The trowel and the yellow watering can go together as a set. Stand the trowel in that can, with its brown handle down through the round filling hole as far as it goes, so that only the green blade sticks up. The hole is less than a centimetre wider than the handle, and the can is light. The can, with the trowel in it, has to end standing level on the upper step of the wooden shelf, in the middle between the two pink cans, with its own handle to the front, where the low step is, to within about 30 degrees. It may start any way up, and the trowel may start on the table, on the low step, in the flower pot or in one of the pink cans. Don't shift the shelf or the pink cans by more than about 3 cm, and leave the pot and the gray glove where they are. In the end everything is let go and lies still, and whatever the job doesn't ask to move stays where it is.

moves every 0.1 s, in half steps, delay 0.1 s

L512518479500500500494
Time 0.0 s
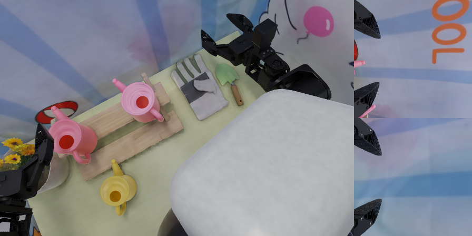C579 R528658352446527580583503556092e602651225 L413625269482527595598501518093e474645156

L523538460500500500494
L528552449497500496495e587444417
L530554450497502496493e578430418
L528558445496500498494
L529558447
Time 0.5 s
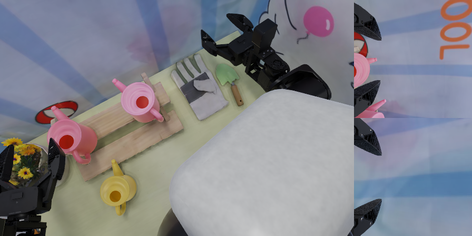C579 R528658352446527580583503556092e602651225 L418633259483525595598502517085e489635142

L530554450498500495493e541402427
L531558448498502495495e524398430
L531558448
L531558448495500496493
L531554448497500496494e513428468
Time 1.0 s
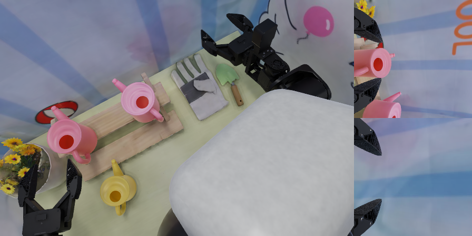C579 R528658352446527580583503556092e602651225 L426646245484525595599502517077e501614129

L531554448497500496495e504438473
L531556448497502496493
L531554448499502497494
L527550451e499466488
L530552450499500497493e493468488
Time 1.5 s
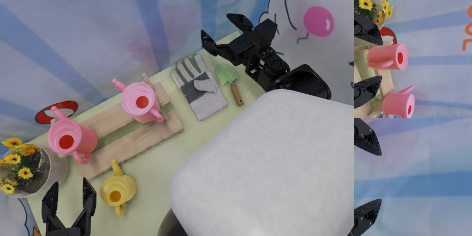C579 R528658352446527580583503556092e602651225 L433657233484525596599502516067e504603125

L533552449497502496494
L530552450
L527548451499500497493
L528550449501500498494e478488490
L527548451e467488485
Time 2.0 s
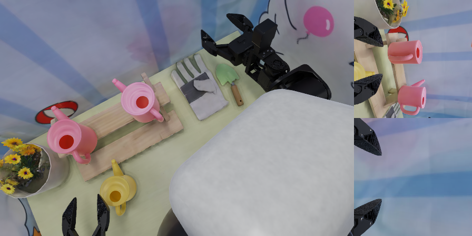C579 R528658352446527580583503556092e602651225 L439667222485525596599501515059e505600124

L532552451497502496493
L530552450499500497494
L527548451e479508497
L527548451498500499493e468508494
L532550451497502496494
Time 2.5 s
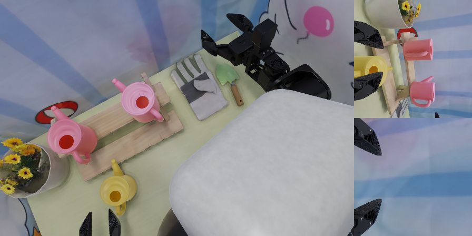C579 R528658352446527580583503556092e602651225 L446680208486525596599501515050e499601123

L529546456
L516530475e472512498
L513524477500500500494e461506493
L520524476500504500494
L517526477
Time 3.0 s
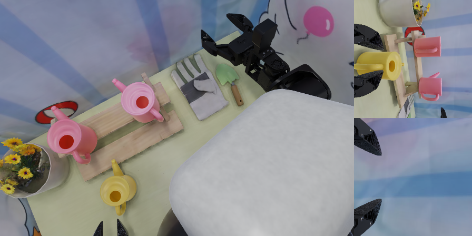C579 R528658352446527580583503556092e602651225 L451688199486526596599501514042e494604122

L510520483e472508498
L509514486e464504496
L511514490
L511512492
L506508492
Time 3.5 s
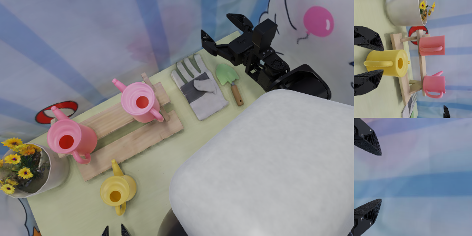C579 R528658352446527580583503556092e602651225 L453691196486526596599501514041e489606122

L506508492e474504499
L506508492e472504498
L510510493
L505506498
hold
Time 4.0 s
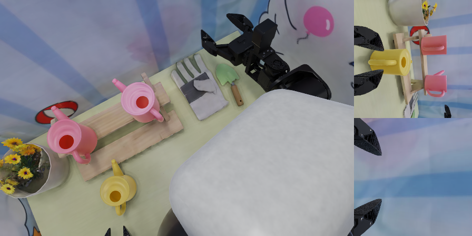C579 R528658352446527580583503556092e602651225 L454693194486526596599501514041e487607123

hold
hold
L502506523
L504512539
L499504539
L496504531
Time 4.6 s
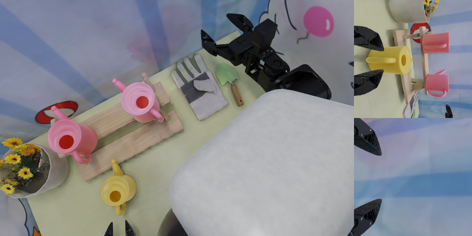C579 R528658352446527580583503556092e602651225 L455695199487526596599500514041e487608123

L496504527e480504500
L495502524e476502500
L503502517
L502502514
L499504513
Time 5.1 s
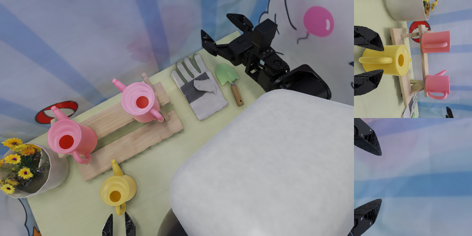C579 R528658352446527580583503556092e602651225 L455696205486526596599500514041e484610123

L498502514
L498502514e483500499
L498500514e480500500
L503502512
L503502508
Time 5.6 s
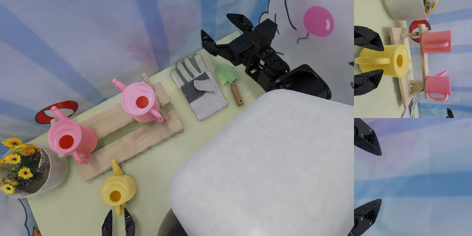C579 R528658352446527580583503556092e602651225 L454697208486526596599501514041e482610123

hold
hold
hold
L500498500500498500460
L500500500500498500460
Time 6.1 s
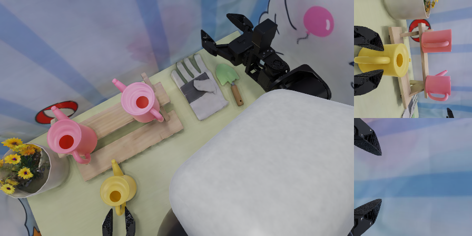C579 R528658352446527580583503556092e602651225 L454697208486526596599501514036e482610123

L500500500500500500470
L500500500500500500486
L500500500500500500486
L500500500500500500486
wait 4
L502470505
L504438511501498498490
L512418536503496499490
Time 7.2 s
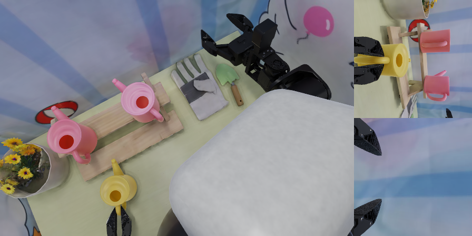C579 R528658352446527580583503556092e602651225 L454693209485526595599500515014e483607122

L521418559504492497490
L524412571504490497490
L525412574504490497490
L517412577504490497490e503452493
L511416580504490497490e494462495
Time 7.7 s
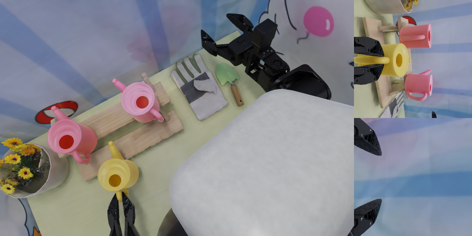C579 R528658352446527580583503556092e602651225 L459672226477526594597497524014e488592119

L512424587503490499490
L506430591502484501490
L504450572502484501490e505520503
L505470551504486502490e488528503
L511486538502492501490
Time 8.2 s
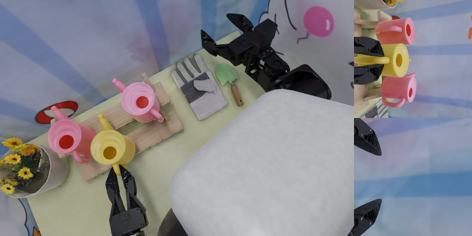C579 R528658352446527580583503556092e602651225 L461660243467526591594499535014e490590118

L508488530502494501490
L504488524502494501490e488522503
L502492519500494500490e477522502
L507492519
L504492515502496501490
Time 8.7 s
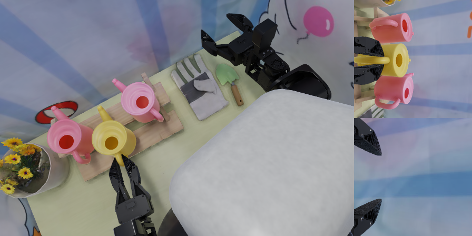C579 R528658352446527580583503556092e602651225 L462659249462526589592499540014e488596119

L502492514
L502494514502496501490e485518504
L499492513e479518503
L504494511
L500494504
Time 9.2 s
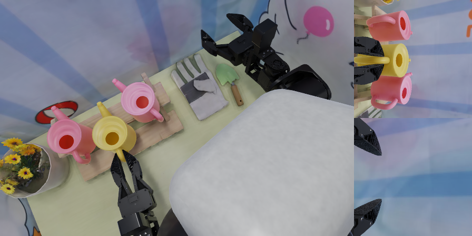C579 R528658352446527580583503556092e602651225 L463658252459526588591500542014e486600120

hold
hold
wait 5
L487504523
L472508545
L475498535
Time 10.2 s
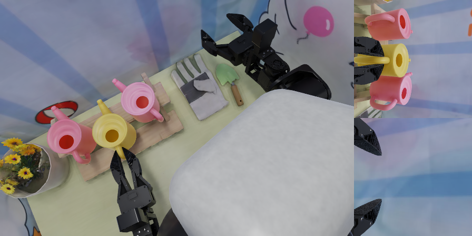C579 R528658352446527580583503556092e602651225 L461659256460527588591500542014e486604121

L477496531
L478504532e481542517
L476498533e476542518
L484498525
L486502520
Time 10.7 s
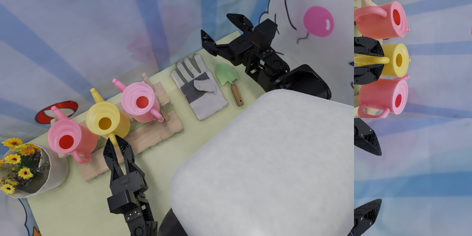C579 R528658352446527580583503556092e602651225 L457660263460526588591500542014e483613125

L488504516
L490506513
L490506511
L491506509e485516508
L493510506e484512506
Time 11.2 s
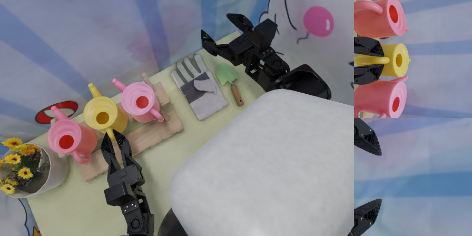C579 R528658352446527580583503556092e602651225 L454661267459525588591500542014e482618127

L498512504
L500514500
L500508500498498499527
L500506500498498499527
L500502500500500500523
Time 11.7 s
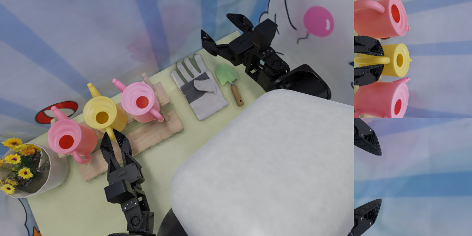C579 R528658352446527580583503556092e602651225 L454663267459526587591500543032e481619128

L498500499500500500509
hold
hold
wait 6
R513520482491504496491 L509496482
R529540463484506492491 L517490464500502500500
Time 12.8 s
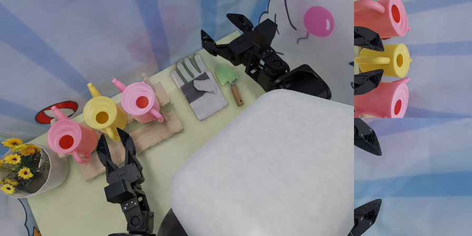C579 R529660351447529580584503555091e603650225 L454662266459525587590500543040e481617127

R535546454480506491492e539482478 L524488454
R525532470486504493500e546484497 L515492467
R525530470489504490489 L510496483500508504500
R530542459485506491490 L509494491500516509500
R534548452480506491492e530484483 L509498491498520510500
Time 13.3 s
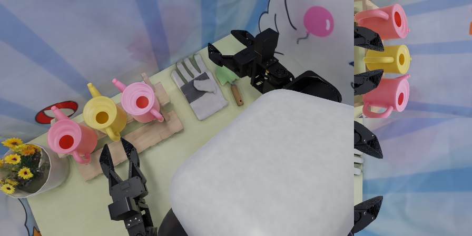C579 R536670341454545577586504550077e609648221 L458660259464524590593502537040e478608123

R523532469487506494500e536486499 L503498493498512508500
R525532470488504492490 L502498496500512509500
R528542458483506490490 L505496498500518509500
R536546455481508489492 L504496497499522511500
R521528470487504494500e522490499 L501498498498514508500
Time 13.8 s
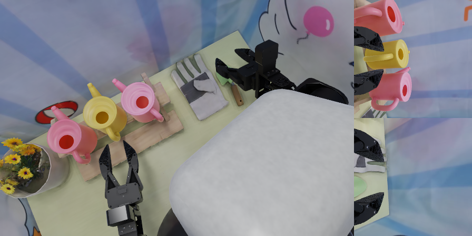C579 R544681331462559571590504544065e613645218 L460658258476522595597510522040e470604122

R523532469487504494489e528488502 L501500498500514509500
R535542463483506490490 L505496498500520509500
R537550453479508488492 L504498497499522513500
R522528473487506494500e512492497 L501498498500514509500
R523530469487504494490e518490500 L503498499500514509500
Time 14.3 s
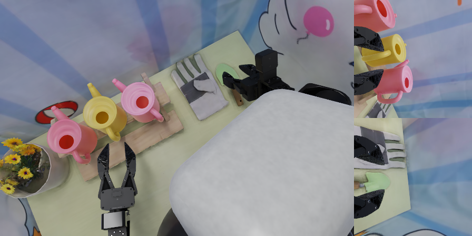C579 R550689323470570565592503540055e614644216 L460657258488521597598517509040e463600122

R536542462485506491490 L505496498500518509500
R535548454480508491492 L504496500499520511500
R522534468486506493500e509496500 L503500499498514508500
R519526478489504495489e521492508 L503498499499512506500
R522528477490502493490 L503498499499512506500
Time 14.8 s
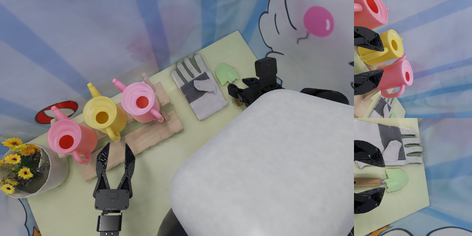C579 R556698314478580555594502534043e616642215 L462657258501521598597524494040e457597123

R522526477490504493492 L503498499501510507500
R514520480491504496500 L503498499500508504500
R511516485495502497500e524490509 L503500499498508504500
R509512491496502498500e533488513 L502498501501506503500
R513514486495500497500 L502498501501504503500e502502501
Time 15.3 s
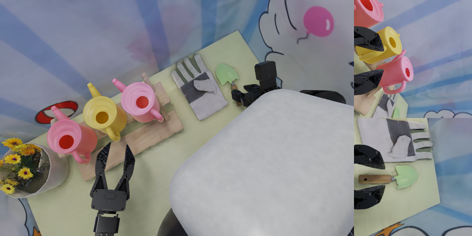C579 R560703310483584551595500532035e618641216 L462656258507521598595528487040e454596123

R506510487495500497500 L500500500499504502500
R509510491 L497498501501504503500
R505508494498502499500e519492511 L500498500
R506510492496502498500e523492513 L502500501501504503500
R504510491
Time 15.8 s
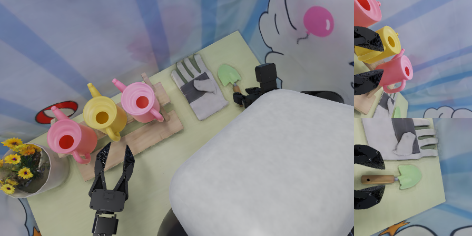C579 R562705308484586548595500531035e621640217 L462656258510521597594529484040e454596124

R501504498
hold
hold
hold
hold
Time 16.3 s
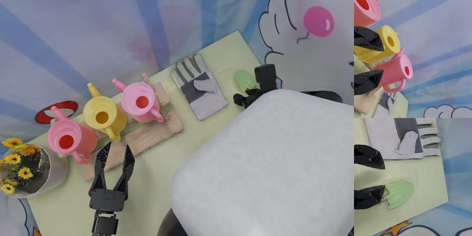C579 R562706307485586548595500531035e623639217 L462656258510521597594530484040e453596124

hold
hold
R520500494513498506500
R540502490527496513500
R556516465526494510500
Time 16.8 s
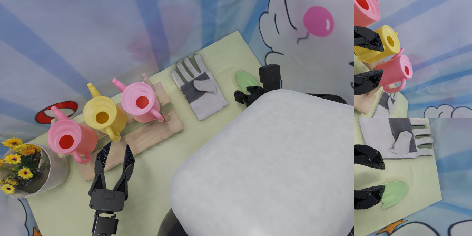C579 R565704310479578559595502532035e628633213 L462656258510520597594530484040e453596124

R555522457524494509500
R553520463523496508505
R547522465517498506505
R539516474514498507500
R523512484507500503500
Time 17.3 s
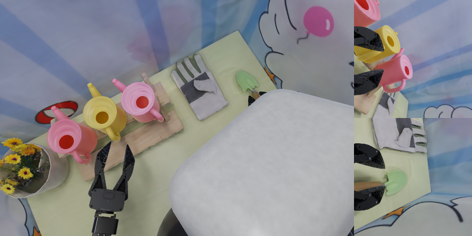C579 R575705306470562572593503536039e636616200 L462656258510520597594530484040e453596124

R519512487506500501500
R514502493511498505500
R519508487507500503500
R519506489507500503500
R515506492507500503500
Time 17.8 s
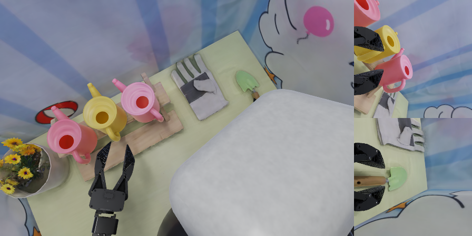C579 R579706304467553578593504537039e634614197 L462656258510520597594530484040e453596124

R518508491508500502500e505500504
R512504493505498503500e507500508
R504506495
R503500499
hold
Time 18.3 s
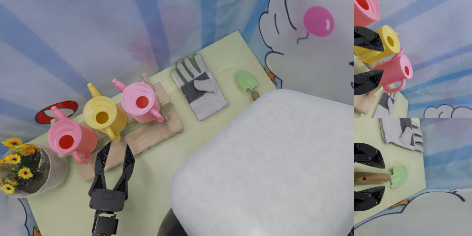C579 R582707302465550579592504538039e634615198 L462656258510520597594530484040e453596124

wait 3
R497516507500502500500
R494528513
R491530515502502501500
R492524512
R493520510
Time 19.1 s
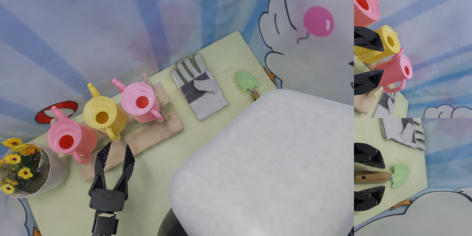C579 R581713305466550580593504537039e633619200 L462656258510520597594530484040e453596124

R494514508e503512517
R494514508e505510518
R495514506
R495512506
R495512506
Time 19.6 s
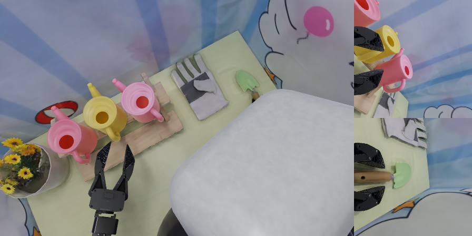C579 R580716307467550580593504537039e632622202 L462656258510520597594530484040e453596124

R496508505
R496502503
hold
hold
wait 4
R498500499500502500460
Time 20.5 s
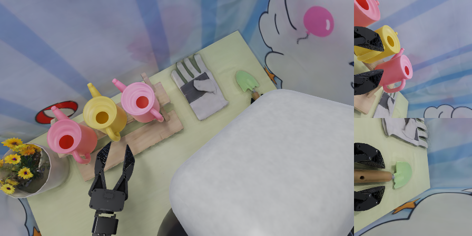C579 R580717307466550580593504537039e632624203 L462656258510520597594530484040e453596124

R498500499500502500460
R500500500500500500470
R502500501500500500476
R502500501500500500476
R502500501501500498476
hold
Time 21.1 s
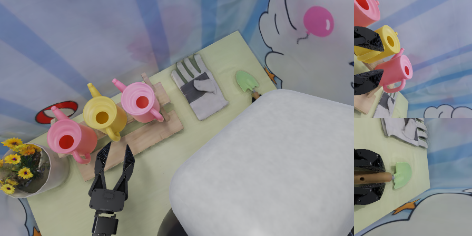C579 R580717307467550580593504536025e631624203 L462656258510520597594530484040e453595124

hold
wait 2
R489474495 L504490500489508499500
R478446490502498501490 L509480500480516500500
R481452489 L508476502487514500500
R474466479511496501490 L506480501489512499500
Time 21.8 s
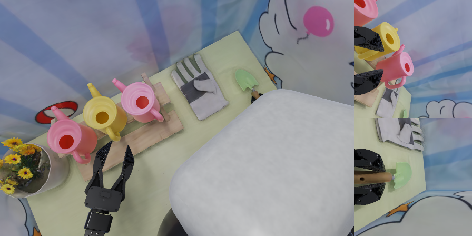C579 R577710306466549581593504537025e632621201 L464653258518529594593527474040e450590124

R459464470521492499490 L507482499485514499500
R455470464518492500490 L506478501486514502500
R457470464519492502490 L506478501487514500500
R451464464523490502490e494506499 L509478500485514499500
R451470464520492500490e497508505 L506478501486514502500
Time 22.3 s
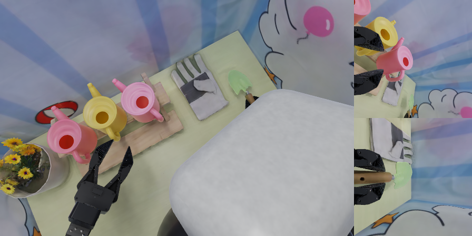C579 R566700299460531586590495544025e629621197 L466650257530542586589520459040e447583125

R447468466522490501490 L506476501486514502500
R445462466523488502490 L505476503484516501500
R451468468522490501490 L507478503487516500500e467488518
R453466469522492501490 L505476504488514503500
R449464467524492500490e496518514 L507480499484516501500
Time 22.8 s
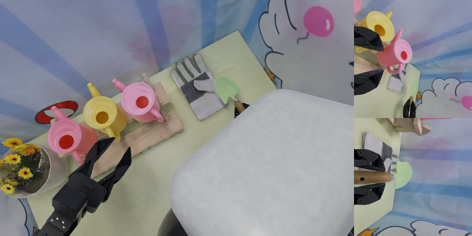C579 R553690291451513586585485550025e627624197 L467645257540554574583512446040e441581128

R450464470523492502490e501518521 L507476503486516502500
R446464468523488502490 L505476504486514502500
R447462466523488502490 L507476503486516502500
R450464470522490501490 L505478504488516501505
R452464471523492502490e497516516 L502478505488514501505
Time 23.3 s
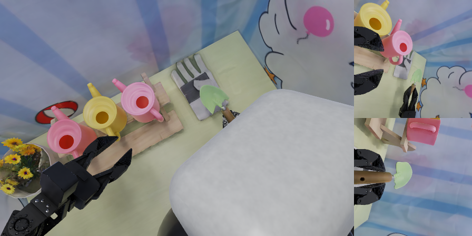C579 R540681282443494582580473554025e624628200 L470640257551563559575502434041e430581136

R450460470525492503490e499518522 L503478504486514502500
R446462468523488502490 L503478504486514502500
R448462469522488501490 L503478504487514500500
R448460469523490502490 L505478504485516499500
R450458470523492502490e498514519 L505480504487516500500
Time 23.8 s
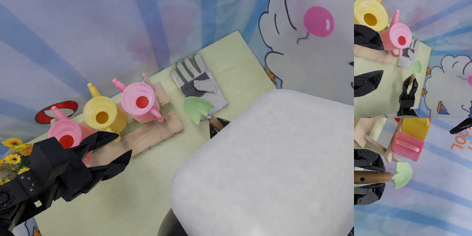C579 R527672274436477573575462554025e622632203 L472635256558570542566491425044e418580149

R450460470523492502490e502516523 L505480504487514500500
R446456464525488503490 L505480503485514499500
R448458469523488502490 L505478504487514500500
R449458472523490502490 L505478503487514500500
R450458470523492502490 L506480501485514499500
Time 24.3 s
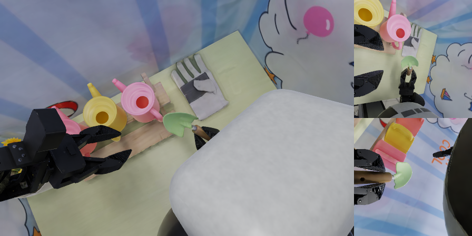C579 R515662265430462560570450551025e620636206 L473630256562574524555480419044e410578165

R454462472521492503490e498516523 L505482503485514499500
R472474485513494501490e507512528 L505488504491508500500
R475476484513494501490 L503490504496506500500
R475478482513494501490 L503490499494506499500
R476478486510496502490 L502492501494506499500
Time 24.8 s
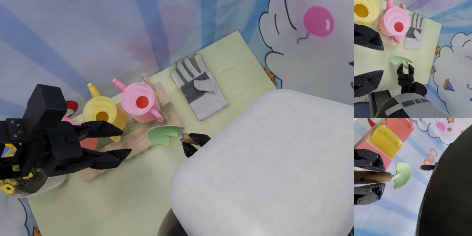C579 R507656261427454551568444548025e619638210 L474627256564576513549473417044e406577175

R480482491508498502490 L502492501494506499500
R483484490506498501490e503506517 L502494501496504500500
R486488491506498501490e506506520 L502496501496502500500
R489486490505496503490 L502496501
R490488493 L502496501497504501500
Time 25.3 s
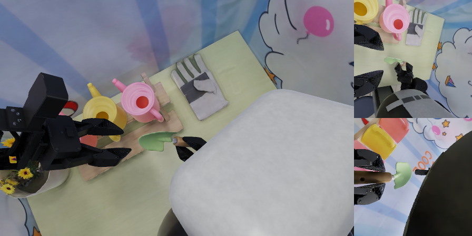C579 R503653258426450545567441545025e619640212 L475626257565576507545468417044e405576181

R492490494504498502490 L500496500
R490492493504498500490 L500496500496502498500
R491492496
R495492497e504504511
R496494498e503504512
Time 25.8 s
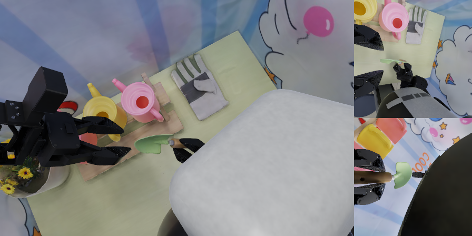C579 R501652257425450543566440544025e619640213 L475625257565576504544467416044e405575183

R499496497
hold
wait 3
L517518501498500499500
L530532503496500498500
L527530499
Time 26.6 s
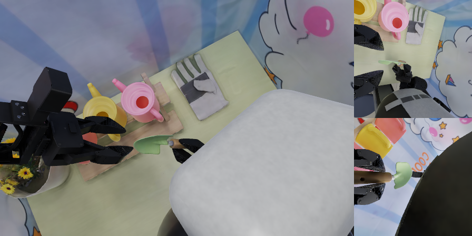C579 R501651257425449543567440545025e619640214 L477627257565575504544466417044e405576184

L522524499496500498500
L520522500
L518520500
L514512498
L512510497
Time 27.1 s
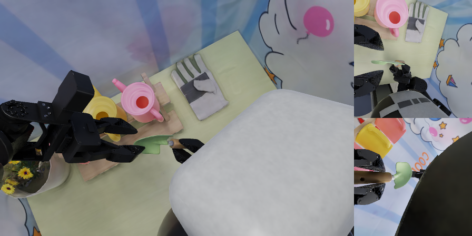C579 R501651257425449543567440545025e619640214 L482633257566575503544464418044e404577188

L511510501
L510510498
L510508498
L510508498
L511508501
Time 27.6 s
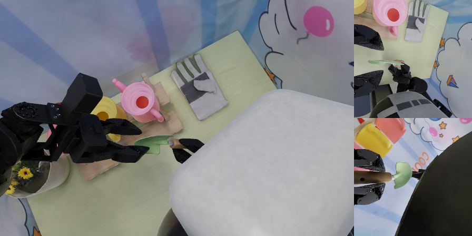C579 R501651257425449543567440545025e619640214 L484635258566575503544464418044e404577189

L507506499
L503502499
hold
hold
hold
L503498499500500500460
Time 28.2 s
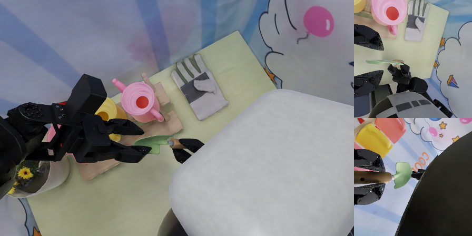C579 R501651257425449543567440545025e619640214 L484636258566575502544464418044e404578190

L501500498498500499460
L500500500500500500465
L499500502500500500485
hold
hold
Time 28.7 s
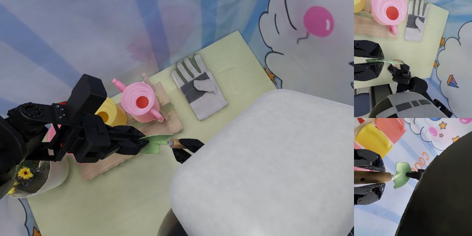C579 R501651257426449543567440544025e619640214 L485636258566575502544464418004e404578190

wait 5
R500500500502500501527
R500500500502500501527
R500502500500498500524
R501502498500498500510
hold
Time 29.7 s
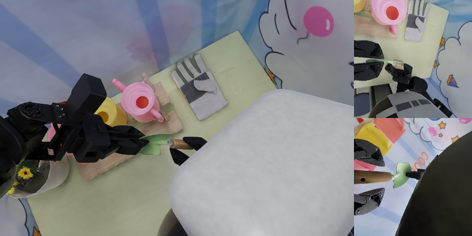C579 R501651257425449543567440545050e619640215 L485636257566575502544463418004e404578190

hold
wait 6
R511508494 L480478500
R521516488498502499500 L460456501499500502497
R519518487 L460458510
R520522490494506493500 L458462518503498512497
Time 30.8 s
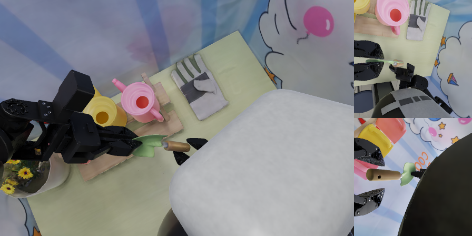C579 R504653255426449543567440544050e621639214 L479631257566575501543463418004e404576190

R525528494493510488500 L450460523501498522497
R520518494493508490500 L467466524503498517497
R521520499493510488500 L467470529503498521497
R523526502488516483500 L452468533501498531497
R519520498490512489500 L469472529503500521497
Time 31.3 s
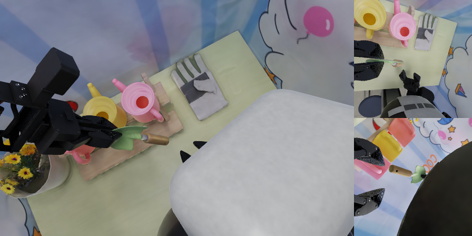C579 R510660255425461553564435542050e624635209 L468623263548588501552472419004e405569196

R508506497495504497500 L469472528502500523497e512450530
L452470531500498533497e520430538
L466474526502498525497
L465476523500498524497
L454474527498498528497
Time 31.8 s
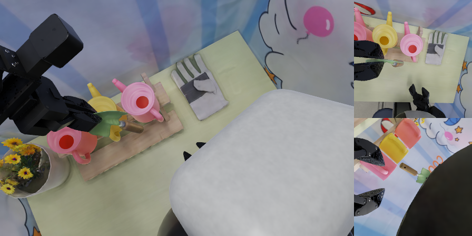C579 R511660254426462555564435542050e625633207 L459617269528596502558485420004e409557205

L468478525501498522497e526438515
L472482518500498520497e527440508
L466480520499498522497
L472482518500498518497
L478486514500498513497
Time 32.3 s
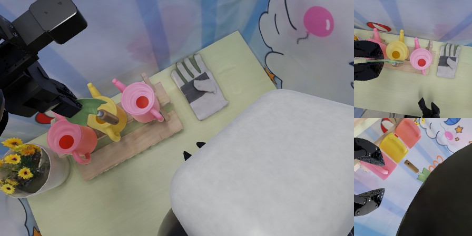C579 R511660254426463555564436542050e625632206 L451612274510600502561496421004e415545209

L481488511499498511497e527456499
L490494507498500508497e525458494
L486498507501498507497
Re505502509 L489506506500498504497
Re505502509 L491508505500500504497
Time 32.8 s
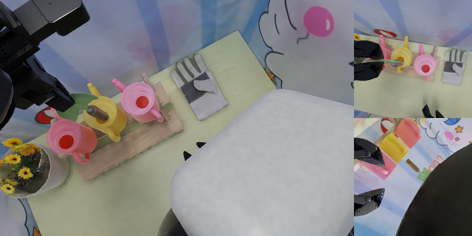C579 R511660255426463556564436542050e625633206 L448611276504600501561499421004e419538210

L491508505499500506497e518474500
L491508505e521468497
L489504506501498507497
L492504503
hold
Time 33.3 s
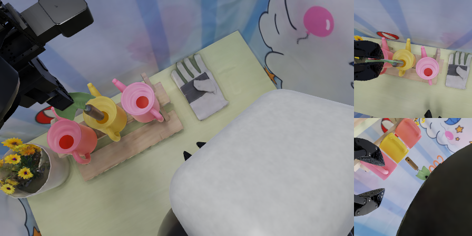C579 R511660255426463556564436542050e625633207 L446613277499600501562501421004e422535210

hold
hold
L502504496504500500497
L505508489509500500497
L506514492505500498497
L504520497e507488490
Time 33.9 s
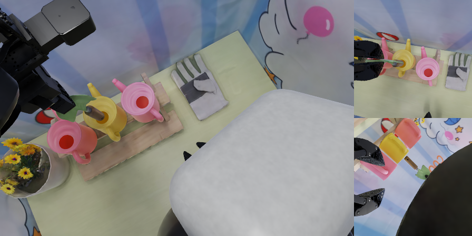C579 R511660254426463556564436542050e625633207 L447615276499600505562505421004e420536209

L501528498e512482493
L492530498
L496548498
L501564498
L500566496e499506511
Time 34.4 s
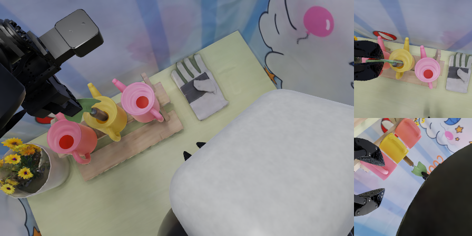C579 R511660254426463556564436542050e625633207 L447625276499600506561505421004e420536209

L500556496e504498506
L495542496
L500524496
L500520496
L500522500
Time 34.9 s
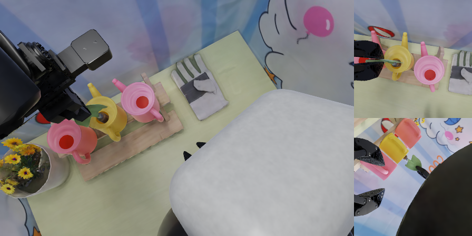C579 R511660254426463556564436542050e625633207 L447635276499600505561505421004e420538212

L501524498
L501520498e504494502
L499516497e506492501
L495512496
L499512497
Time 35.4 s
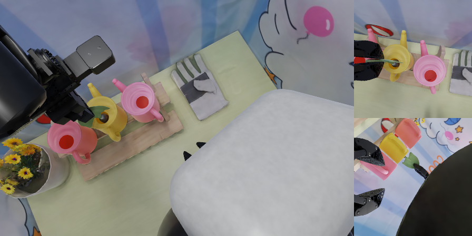C579 R511660254426463556564436542050e625633207 L447639276499600505562504421004e420538213

L501512498
L501512498
L501508498
hold
hold
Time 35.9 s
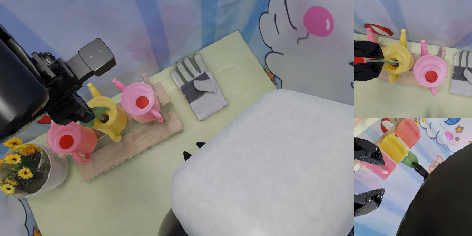C579 R511660254426463556564436542050e625633207 L447641276499600505562505421004e420539214

hold
L501502498500500500532
L501502498500500500532
L501502498500500500525
L500500500500500500509
hold
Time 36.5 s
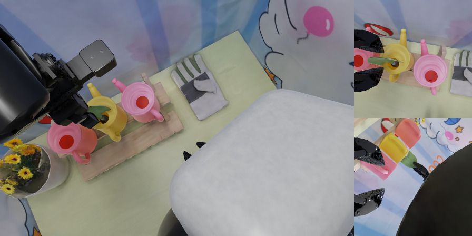C579 R511660254426463556564436542050e625633207 L447641276499600505562505421033e420539213

hold
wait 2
L498468499
L499436497
L502420496
L501420489
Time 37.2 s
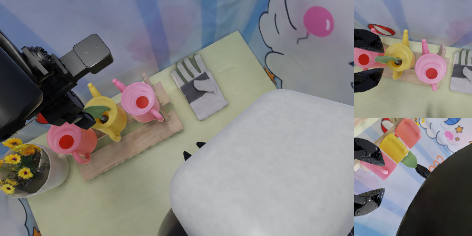C579 R511660254426463556564436542050e625633207 L447634274499600504562503421034e421536210

L501424461
L502428439
L503458461e508482444
L501484494e510486478
hold
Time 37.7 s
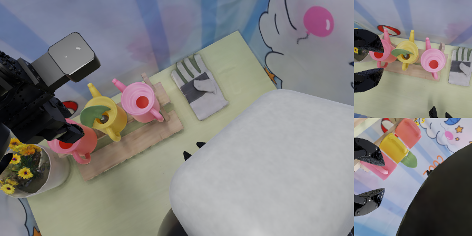C579 R511660254426463556564436542050e625633207 L447619266499600505561505421034e422531197

hold
hold
hold
hold
hold
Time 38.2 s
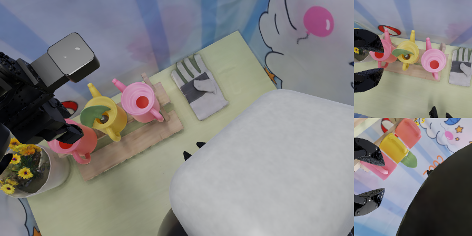C579 R511660254426463556564436542050e625633207 L447619265499600505562505421034e423530197

hold
hold
hold
hold
hold
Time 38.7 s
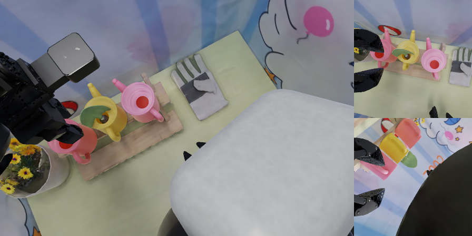C579 R511660254426463556564436542050e625633207 L447619265499600505562505421034e423530197

hold
hold
hold
hold
hold
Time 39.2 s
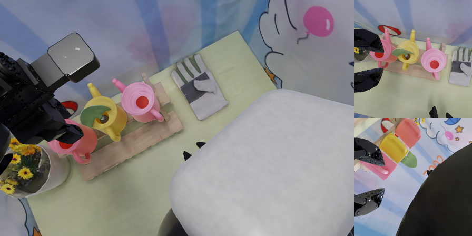C579 R511660254426463556564436542050e625633207 L447619265499600505562505421034e423530197

done
